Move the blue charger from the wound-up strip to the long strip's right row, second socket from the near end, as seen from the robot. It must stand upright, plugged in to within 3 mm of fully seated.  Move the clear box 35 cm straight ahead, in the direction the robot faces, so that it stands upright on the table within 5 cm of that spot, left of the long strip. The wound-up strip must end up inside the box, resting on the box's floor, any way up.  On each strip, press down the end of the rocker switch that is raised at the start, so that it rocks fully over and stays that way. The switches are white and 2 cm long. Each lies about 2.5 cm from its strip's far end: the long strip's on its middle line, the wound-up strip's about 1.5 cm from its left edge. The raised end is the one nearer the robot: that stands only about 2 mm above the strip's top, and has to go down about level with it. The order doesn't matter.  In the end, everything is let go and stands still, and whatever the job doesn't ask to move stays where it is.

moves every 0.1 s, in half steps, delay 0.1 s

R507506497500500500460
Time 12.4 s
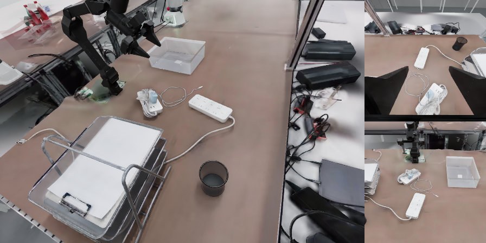C549 R464581416570564469460500408086

R516514493501500502460
R537530485501500502471
R555542480502500504493
R577560472502500504507
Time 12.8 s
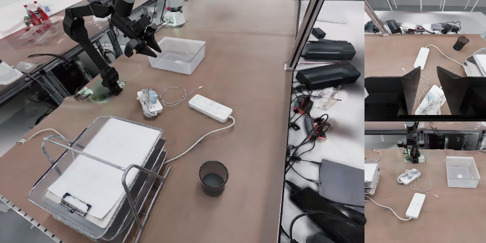C549 R471586413569565469460499408043

R588570467502498505500
R595576464
R595574464502500505500
R597572463502500505500
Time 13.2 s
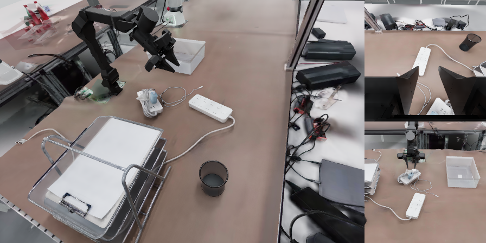C549 R489602406567569471460499408041

R597572463502498505500
R596574461502500504500
R597576463503500503500
R597574463502500505500
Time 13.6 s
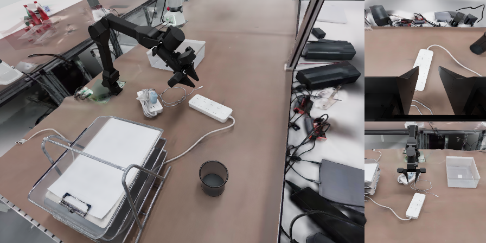C549 R508618399564572472460499408041

R595574464502498505500
R586566466
R576562470
R566556472
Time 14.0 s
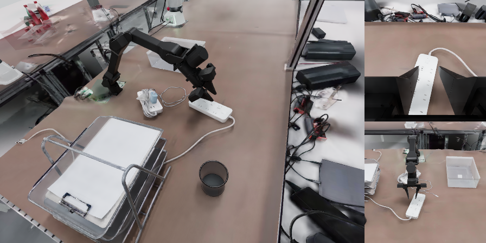C549 R525632393562574473461500408041

R561550475
R542534481
R527522488
R511510495
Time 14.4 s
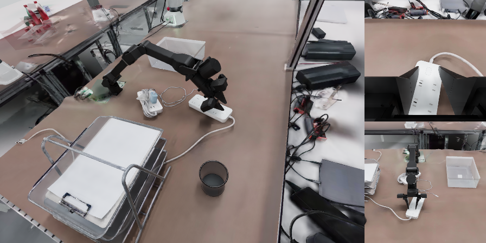C549 R534641389562574473461500408041

R504502500
hold
hold
hold
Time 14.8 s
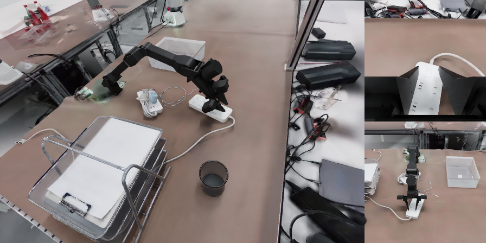C549 R534641389562574473461500408041

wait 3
R498506501501500502460
R494514501502500504460
R493520503502500505474
R491526504502500505500
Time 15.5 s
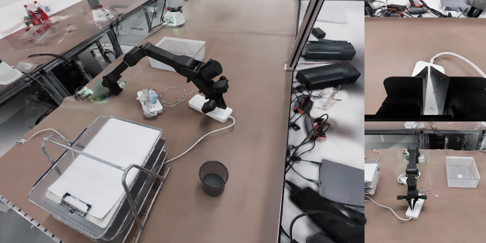C549 R534643389561575474461500408000

R495524502
R498528501
R500522500
R500524500
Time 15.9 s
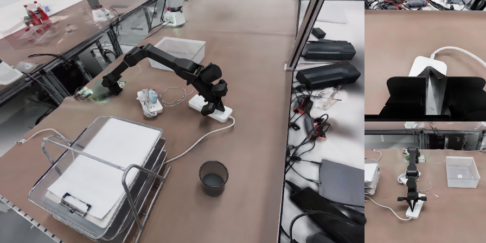C549 R533647389560576474461500408000

R500516500
R500510500
R498500501
R496492502
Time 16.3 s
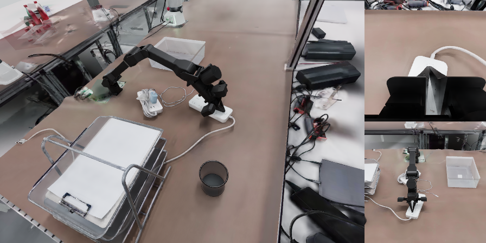C549 R533647389561575474461500408000

R491476509
R484462514
R482464515
R485478511
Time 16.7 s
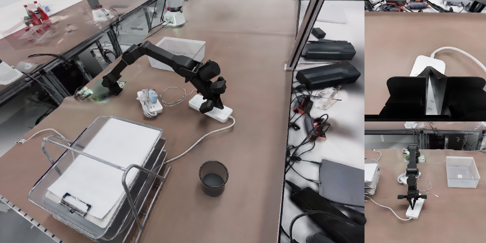C549 R531641391560576474461500408000

R492492506
R496498502
hold
hold
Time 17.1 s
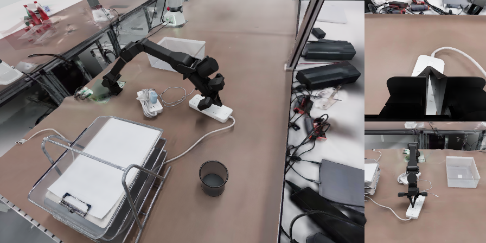C549 R530641392560576475461500408000

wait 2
R491494504501502502540
R481488506502504504540
R460476514502508505537
R443464519501510508516
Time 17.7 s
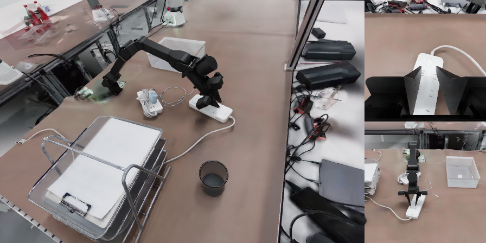C549 R526638393558577473459499409046

R414456528503516512500
R397450533502522514500
R385462541505532522500
R381474543506538528500
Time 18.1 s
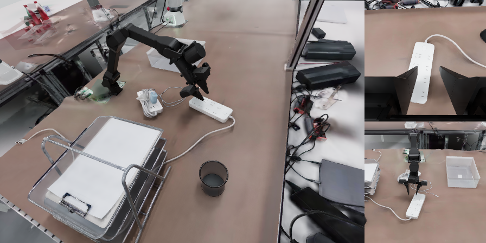C549 R507628400545583467446495416046

R376482541504542529500
R376490541504542529500
R375498543506540528500
R375504543505536526500
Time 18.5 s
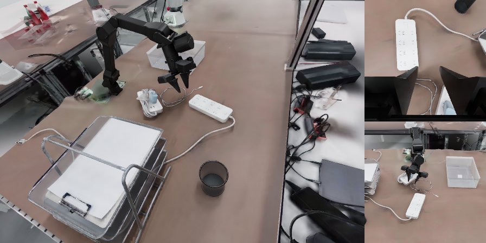C549 R482625408516590460426484434046

R378512542504532523500
R382520540503530521500
R401524534503524516500
R418522528502520514500
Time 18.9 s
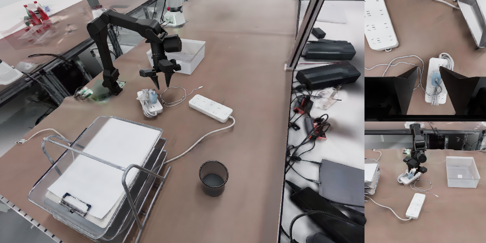C549 R459627416495592460417474450046

R451522518501510508500
R475522509
R493514503
R498504501
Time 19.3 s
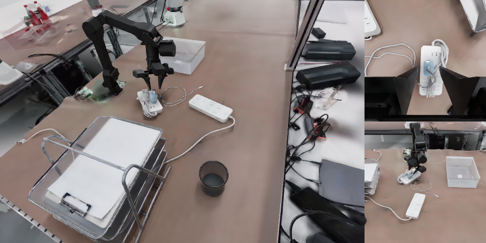C549 R452631418490591461416471454046

hold
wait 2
R496510500
R493516499
R488528499
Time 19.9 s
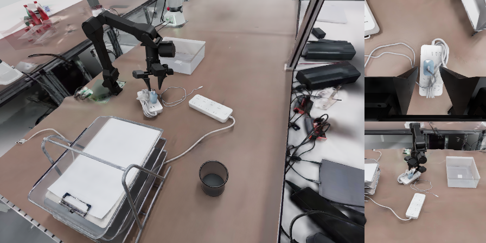C549 R451632419490591461416471454046

R489532496502500499500
R492530497
R492526497
R494522496
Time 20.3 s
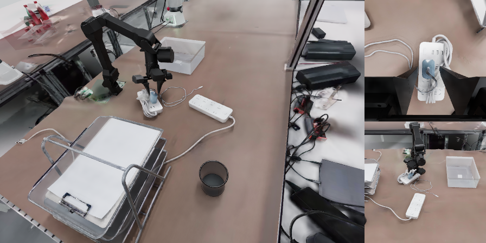C549 R449638418490592461416471453046

R496520495
R499510498
R500504500
hold
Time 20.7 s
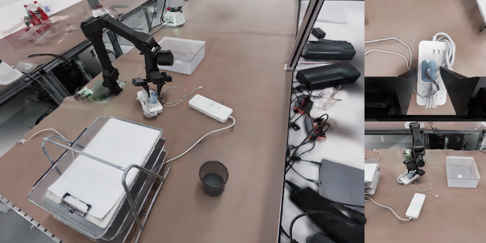C549 R449640417490592461416472453046

hold
hold
R500500500500502500460
R500500500500502500460
R500502500500500500469
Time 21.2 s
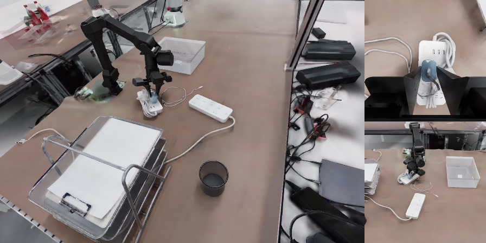C549 R449640417490592462416472454024

R500500500500500500476
R498500501500500500476
R500500500500500500477
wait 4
R503490501
R505482502
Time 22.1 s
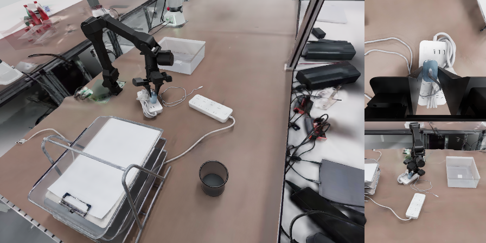C549 R449640417490592462416472454024

R508470503
R511462504
R519454503501498497490
R528446503
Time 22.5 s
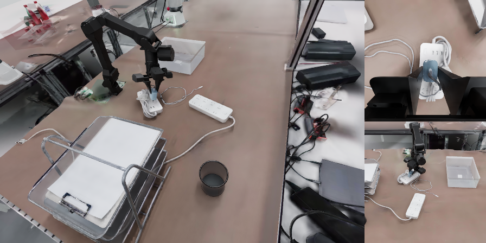C549 R451633418491592462416472453024

R553458491506488493490
R575474482508480488490
R601484470510472482490
R616484465511468480490
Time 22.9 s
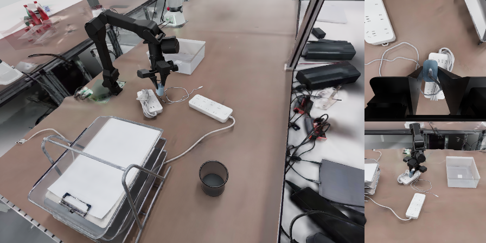C549 R465627415502594466420481443024

R622494465511470482490
R622504465510472482490
R619516466509476485490
R615524468507480486490
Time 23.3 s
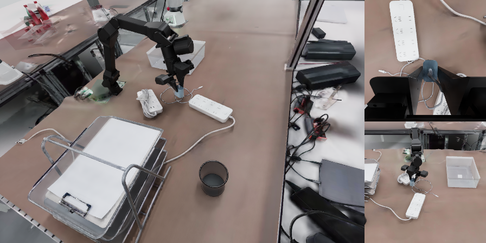C549 R490628408519595476432495427024

R593526473505484491490
R576524479503488492490
R548518485503494497490
R530516489
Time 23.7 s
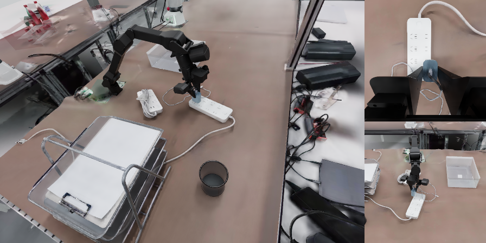C549 R506634403525595481438501422024

R513508494
R504504498
hold
hold
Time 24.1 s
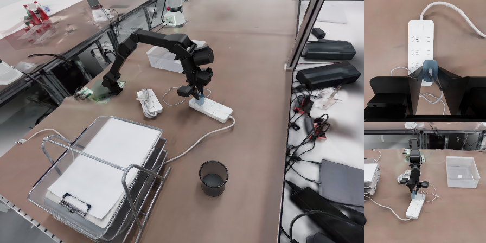C549 R507635403525595481438501422024

hold
hold
R501504502497500499490
R502512504
R502518504
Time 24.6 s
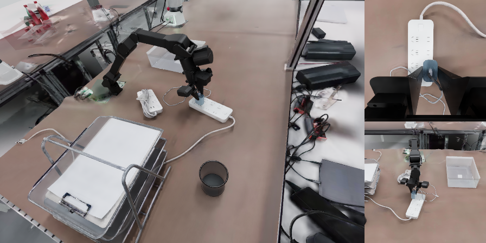C549 R507636403525595480438500422024

R500518500
R502520499
R499524498
R499524498
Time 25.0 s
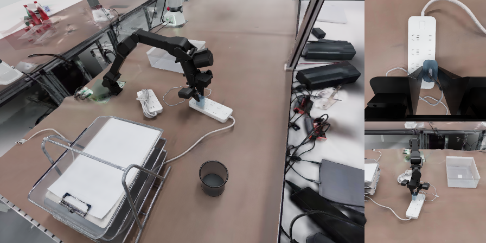C549 R507640404526595480438501421024

R499522498
R499516498
R500512500
R498506501
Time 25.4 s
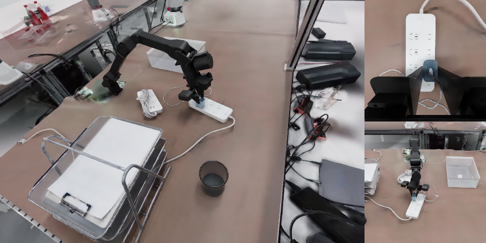C549 R507642403526594480438500422023

R498506501
R500506500
R500506500
R498506501
R498506501
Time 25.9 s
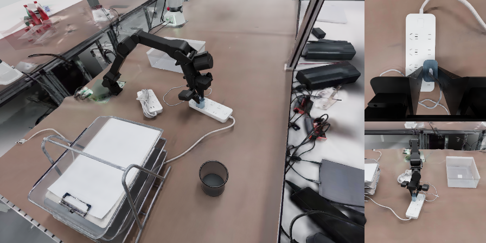C549 R507642403526594480438500422023

R498506501
hold
R500504500
R500504500
R500504500
R500504500
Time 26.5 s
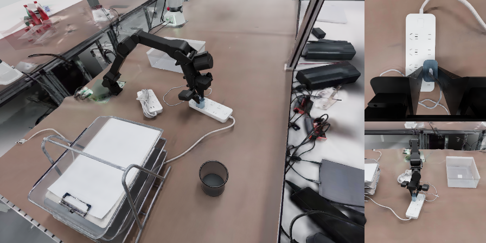C549 R507642403526594480438500422023

R500504500
R498504501500500500521
R498504501500500500521
R500504500500500500520
hold
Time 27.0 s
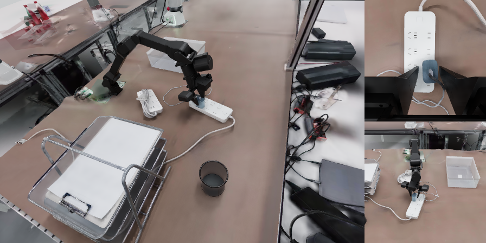C549 R507643403525595480438500422044

hold
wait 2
R498490501
R498480501
R496452502
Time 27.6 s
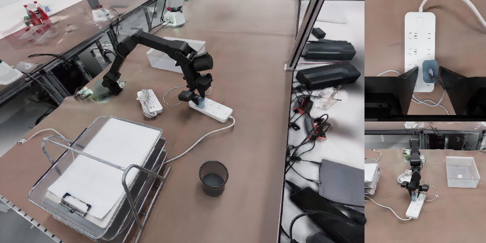C549 R507641403526595480438500422044

R495434502
R487426506498502495500
R481426506497502493500
R451456509497512499500
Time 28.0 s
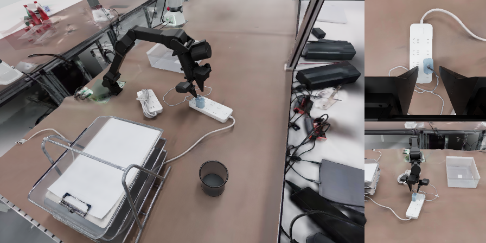C549 R505627404528593479437501422044

R425480510496522506500
R395500510497532512500
R380504512495536513500
R378514511495536513500
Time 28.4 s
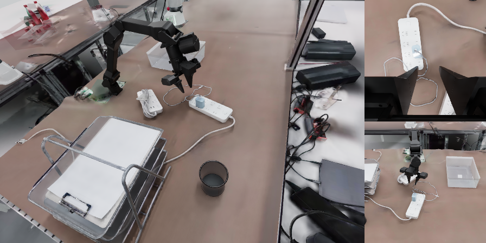C549 R486624406517594471424494436044

R384524511497536512500
R401540509497526508500
R415550510497516503500
R431556507497510503500
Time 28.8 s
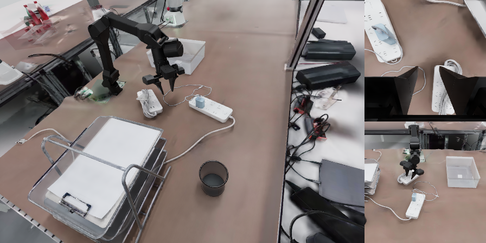C549 R465631408506594466414488451044

R441556505499510503500
R460542503498508501500
R473528503
R492510501
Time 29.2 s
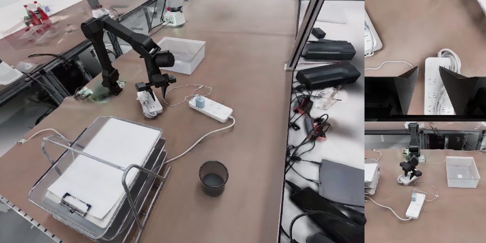C549 R456639409503594465412486456044

R497504499
hold
hold
hold
R499506498502500499460
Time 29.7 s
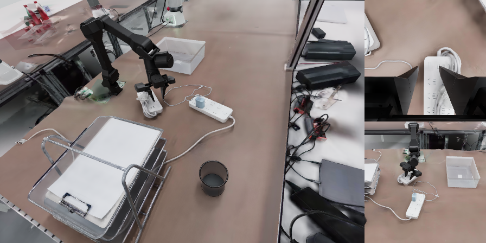C549 R456640409503594465412486456044

R497512497502502499460
R495518498503502501471
R494522496504500500493
R494522496
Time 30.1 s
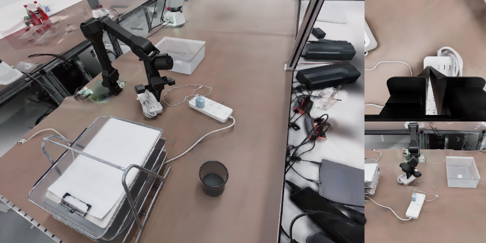C549 R455643408503594466411487456000

R494522496504502498500
R495522498
R495522498
R495520498
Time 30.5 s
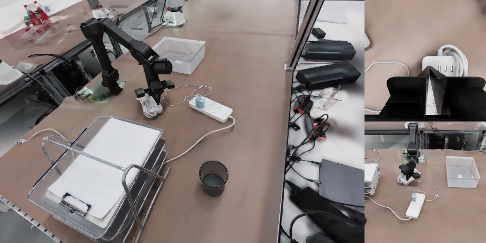C549 R454647408503595468411489457000

R496518500
R498512501
R496510502
R499496503
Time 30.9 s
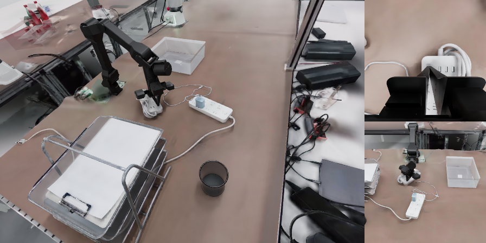C549 R454648408504594467410489457000

R498488505
R499468513
R499450522
R501456522
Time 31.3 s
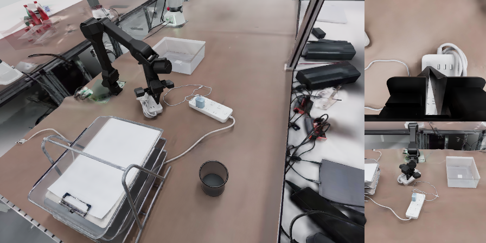C549 R454643410503595468411489456000

R498470514
R499486507
R499494503
hold
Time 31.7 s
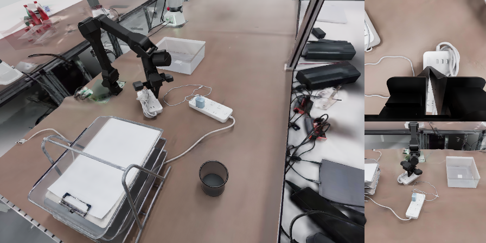C549 R454639412503595468411488457000

hold
R490496502503500501540
R483492506503500503540
R461484515507500506540
R443478524510500508540
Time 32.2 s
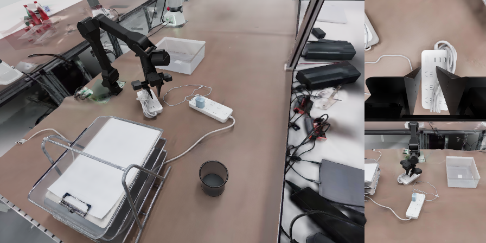C549 R450637413502595470411488457048

R431482527511500510538
R429492528512500512525
R447500519510500508500
R466502513506500504500
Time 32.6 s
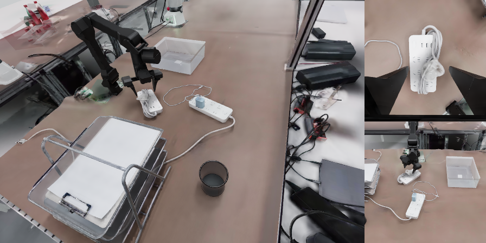C549 R437634418495597478411485456086

R487502506
R495502502
hold
hold
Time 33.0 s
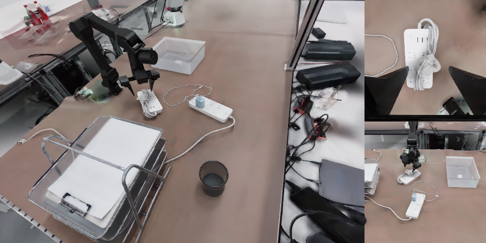C549 R436634418495597478412485456086

R498512501498500501500
R498526501496500502500
R496536500
R495540498
R493538499
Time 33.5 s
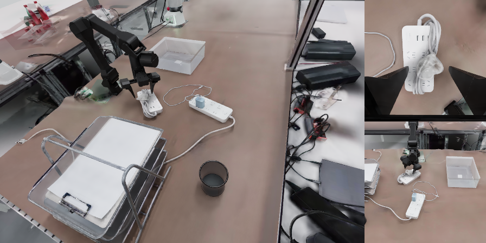C549 R435640419494597477412484456086

R495532498
R497516497
R499506498
hold
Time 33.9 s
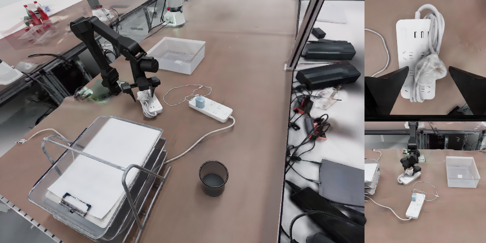C549 R434644418494597477412484456086

hold
hold
R498500501498500501460
R500500500498500501460
R500500500500500500460
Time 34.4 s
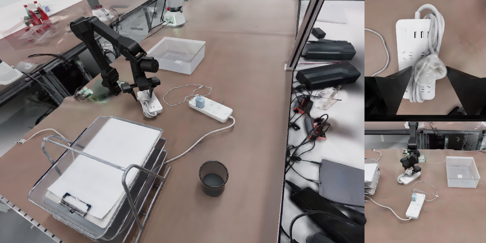C549 R434645418494597476412484455058

R500500500500500500460
R500500500500500500460
R500500500500500500460
hold
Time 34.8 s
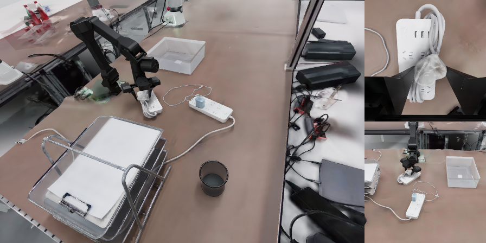C549 R434645418494597476412484456058

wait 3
R500490500
R500482500
R503458501
R502442504
R507428510498500496490
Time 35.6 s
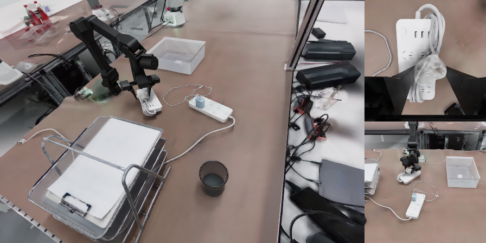C549 R434638419494597477412483455058

R508426518
R515412537497496493490
R519400551496494491490
R528404571498490490490
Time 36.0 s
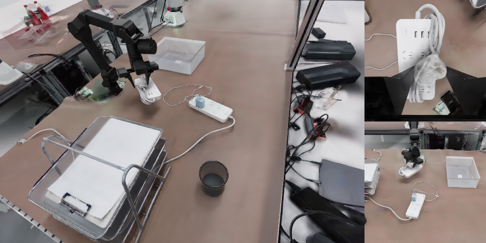C549 R437621426498597475413486453058

R535412583498488490490
R543438601501480488490
R548460612503476488490
R551478618501472488490
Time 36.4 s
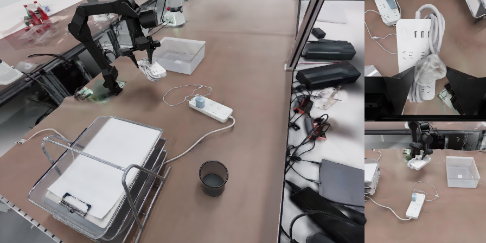C549 R445608444508597475419492442058

R551482618501472488490
R551486618504472489490
R550486620504474489490
R549484623506476489490
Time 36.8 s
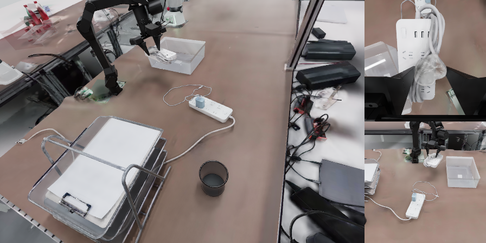C549 R455605468519596479431498428058

R544486623508478488490
R543486621508480488490
R542486623508480488490
R541486620508480488490
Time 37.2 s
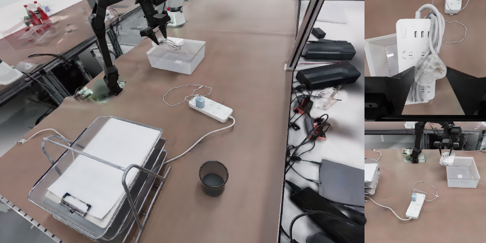C549 R464603493528595487443506418058

R539486612508482488490
R532488591507486490490
R527490574506488493490
R517492547504492494490
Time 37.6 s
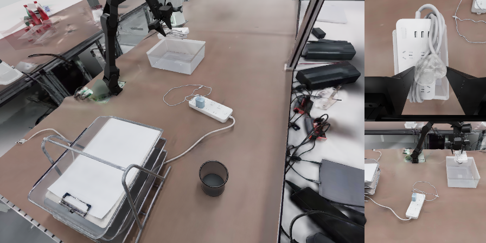C549 R470602513535594495453513413058

R511492530502494495490
R506496513
R502496504
hold
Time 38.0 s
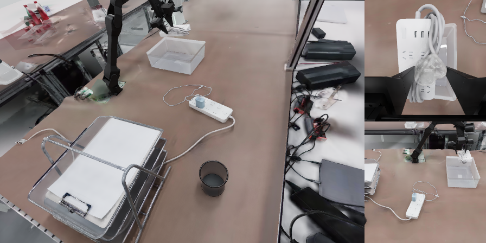C549 R471602517536593496455514412058

hold
R502496499
R502496499
hold
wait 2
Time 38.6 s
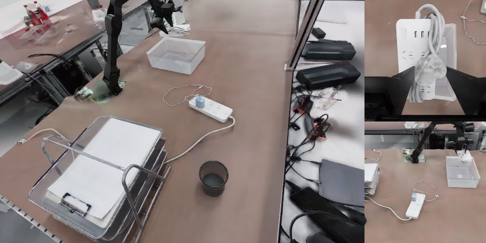C549 R471602517537593496455514412058

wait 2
R500510500499500503490
R500522500496500506490
R500550500492500512490
R500574500488500517490
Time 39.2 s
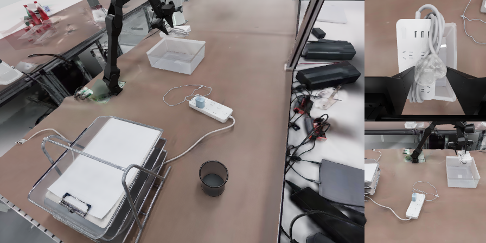C549 R472606516534594494455511411058

R498596501486500522490
R500602500484500523490
R501602502484500523490
R498600501486500522490
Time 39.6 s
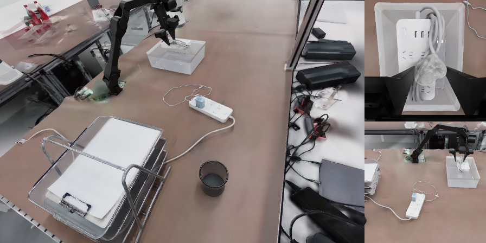C549 R471625516520597484454494411058

R499584498488500517490
R498572501491500513490
R499550503495500509490
R500536500
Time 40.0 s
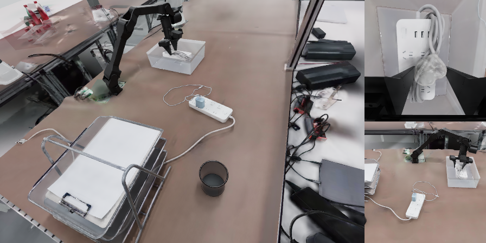C549 R471640516511597477455484412058

R500526500
R499524498
R500514500
R500506500
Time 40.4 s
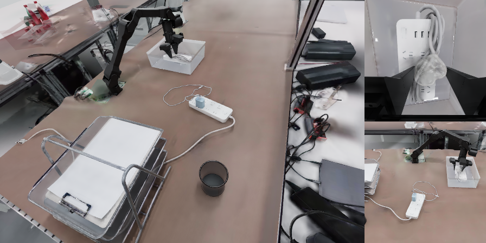C549 R471644516510597477455484412058

hold
hold
hold
R499500498500500500520
R497500499500500500520
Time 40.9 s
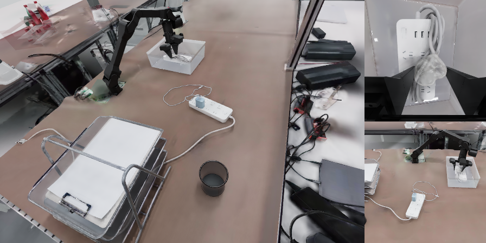C549 R471644516510597477455484412058

R498500501500500500519
hold
hold
hold
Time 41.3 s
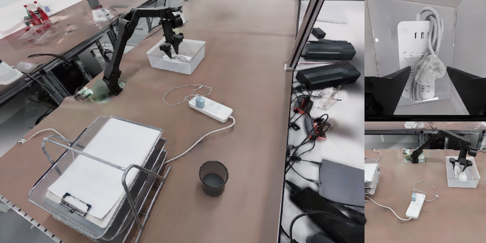C549 R471643516511597478455485412077

hold
R499492498
R500478500
R498456501
R496438500
R491416504510500489500
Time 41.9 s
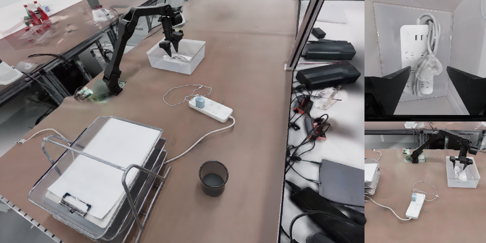C549 R471636516511597478455485412077

R486402508517500479500
R472408517520502476500
R458416523521502478500
R430452538517500484500
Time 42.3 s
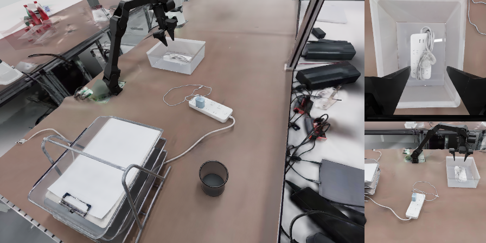C549 R466618519525596490454502411077

R410480549512500488500
R398504557512500488500
R397510558515502484500
R409512552517502484500
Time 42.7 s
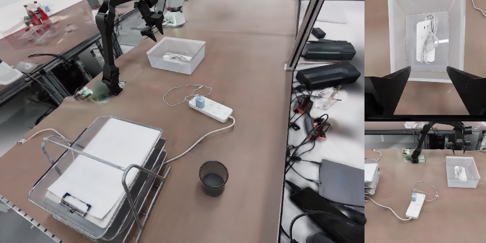C549 R446616530534594498455515412077

R423514543515502484500
R452508526510502489500
R470506516507500492500
R488500508
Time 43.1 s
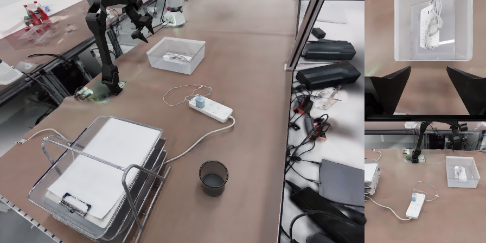C549 R435618536542590505456525414077

hold
hold
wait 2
R502506499500500500508
R502514499500500500508
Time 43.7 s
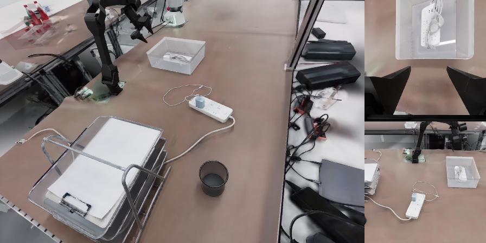C549 R434618536543590506456527414080

R504532498498500501505
R504544498
R507566497
R508580499
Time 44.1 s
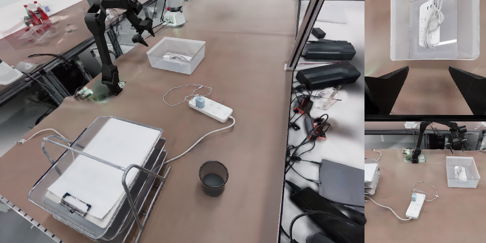C549 R435627536543590506456526414086

R508580499
R508574499
R511556495
R514540492
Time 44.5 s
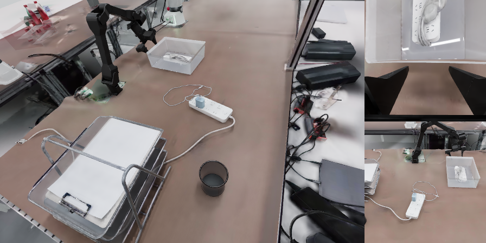C549 R437641535543590505456526414086

R516522493
R520514491
R523508488499500498500
R526504484
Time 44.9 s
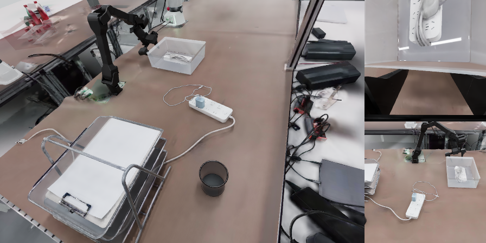C549 R440644534542590507457527414086

R526502484
R500500500500500500500
R500500500500500500500
R507494501
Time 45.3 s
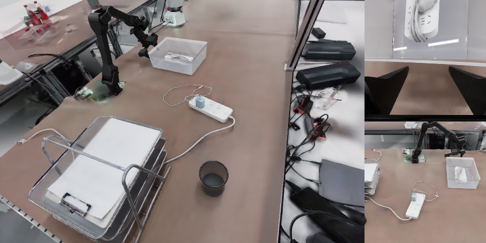C549 R441644533542590506457527414086

R493500503
R495502502
hold
hold
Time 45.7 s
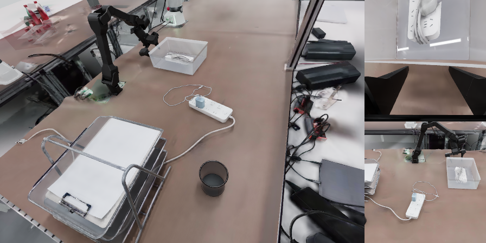C549 R440645534543590506457526413086

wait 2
R505500498
R513498494
R524498489
R531496486499500498500
R536496484
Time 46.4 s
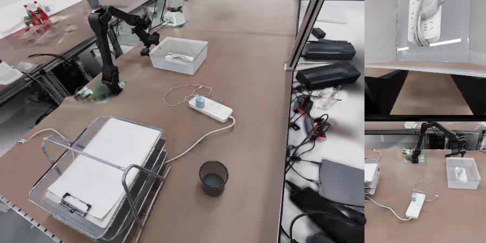C549 R443644532542591507458526413086

R540496482498502496500
R540496482
R540494482498502496500
R540494482
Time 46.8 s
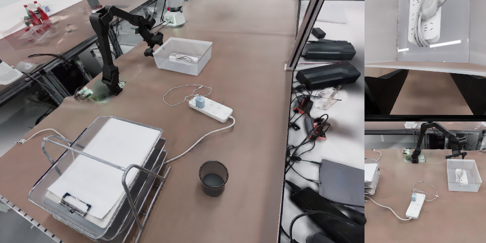C549 R450644529543590506458526413086

R540494482498502496500
R540496482
R500500500500500500500
R500500500
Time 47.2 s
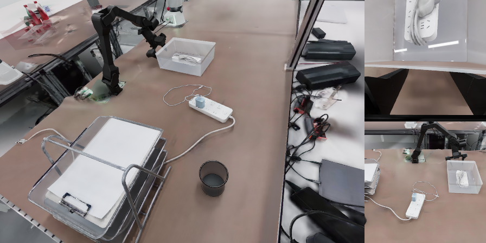C549 R456644526544590505457525413086

R486512502
R505504496
hold
hold
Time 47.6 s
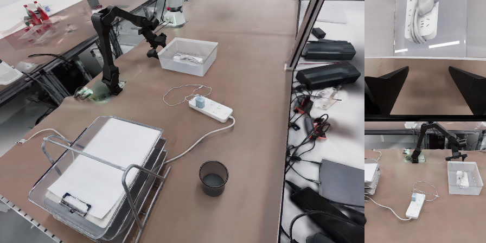C549 R453645527543590504457524413086

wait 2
R507498497497500499500
R513496494
R525494491499502498500
R532492488
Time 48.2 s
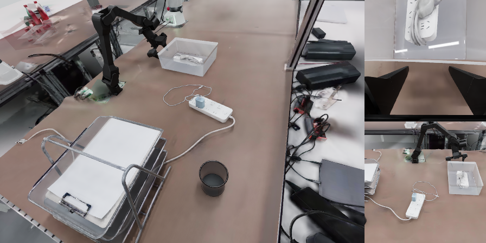C549 R456645526543590503457524413086

R537492485500500496500
R539490485
R540490482498502496500
R540490482498504496500
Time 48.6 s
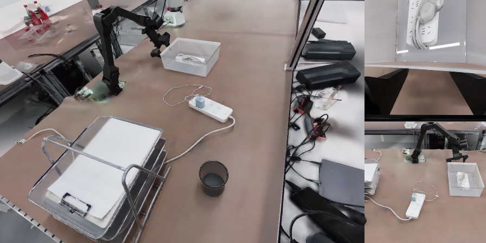C549 R462643524544590504458524413086

R540490482
R540490482500502496500
R541488484499502494500
R541490484
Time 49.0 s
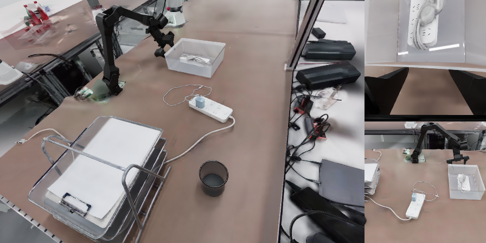C549 R469642521546589503457525413086

R541490484
R540490482498502496500
R538490483499502494500
R538490483
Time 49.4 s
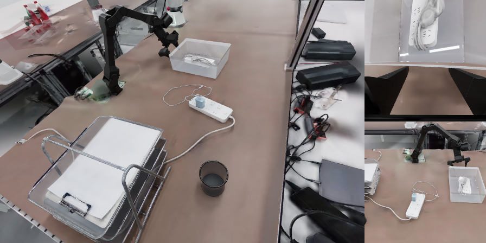C549 R477641518547588502457525414086

R542490481
R543490483498502496500
R539494480
R538492483498502496500
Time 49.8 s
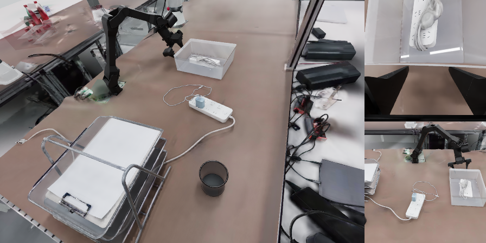C549 R484639515549587502457526414086

R540492482
R540492482498502496500
R539494480
R541494479498502496500
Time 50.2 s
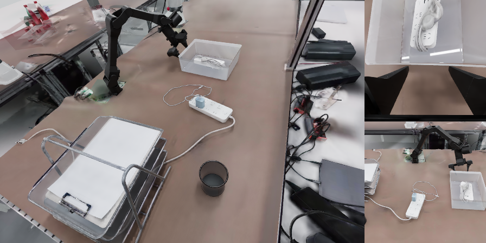C549 R491638512550587501456526414086

R500500500500500500500
R500500500500500500500
R493508499
R499506498
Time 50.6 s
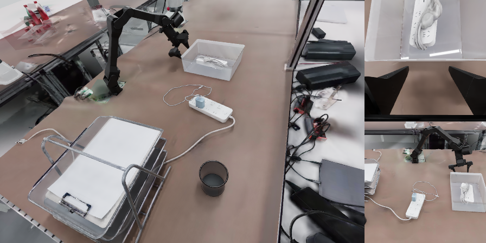C549 R492640511549587500456525414086

hold
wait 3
R505498498
R513498494
R525494491
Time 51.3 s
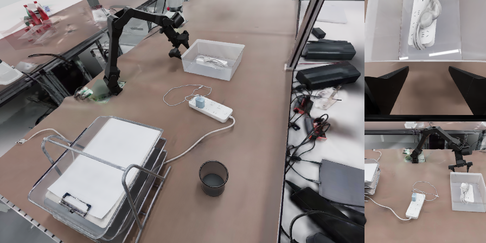C549 R493639511549587499456525414086

R530494489499500498500
R535494484
R537494481500502496500
R537494481
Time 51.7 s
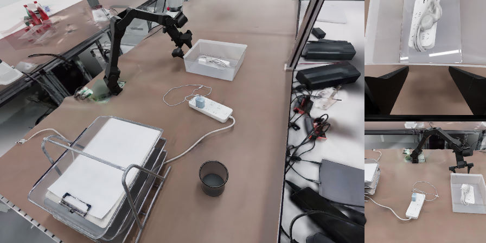C549 R498639509549587500456525413086

R537492481
R538490483498502496500
R537494481
R537494481498502496500
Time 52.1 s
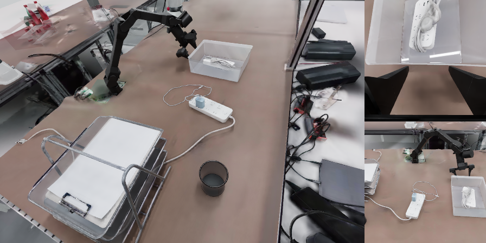C549 R505638506551586500456525414086

R537492481
R537494481498502496500
R500500500500500500500
R500500500500500500500
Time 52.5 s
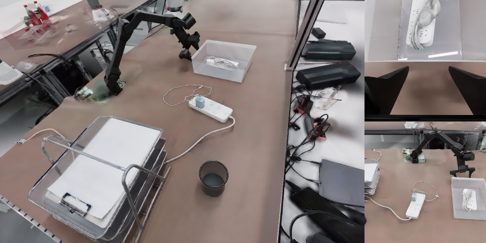C549 R509641503549587497455522413086

R494480507502500495500
R503474501504500494500
R496498502
R498504501
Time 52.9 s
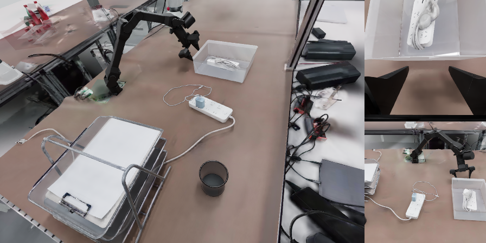C549 R507640505550587498456523413086

hold
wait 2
R494492507
R489482509501500497500
R472458521502502495500
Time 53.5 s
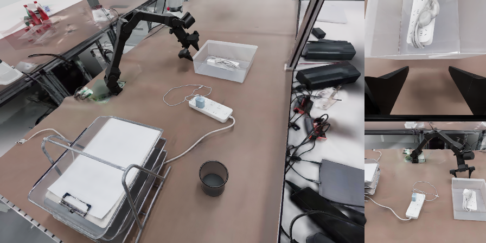C549 R506638506550587498456523413086

R459440530501504493500
R452432535502504495500
R451434533502504495500
R467450524
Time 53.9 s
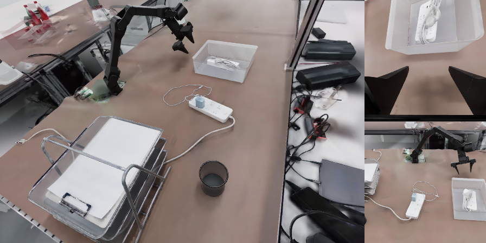C549 R497626512554584498455526415086

R478468514
R491486504
R498496501
hold
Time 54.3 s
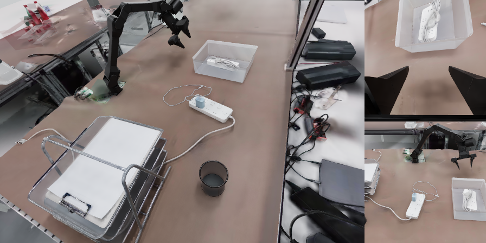C549 R495622514554584498455527415086

hold
hold
hold
hold
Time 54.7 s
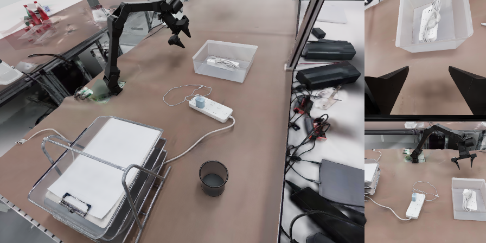C549 R495621514555584498455527415086

hold
hold
hold
hold
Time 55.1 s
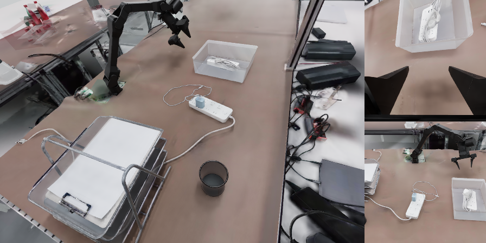C549 R495622514554584498455527415086

hold
hold
hold
hold
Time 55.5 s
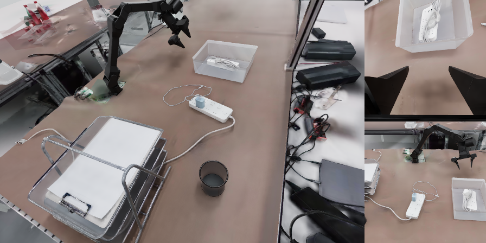C549 R495622514554584498455527415086

hold
hold
hold
hold
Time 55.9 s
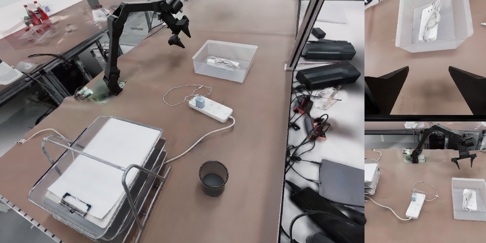C549 R495622514554584498455527415086

done
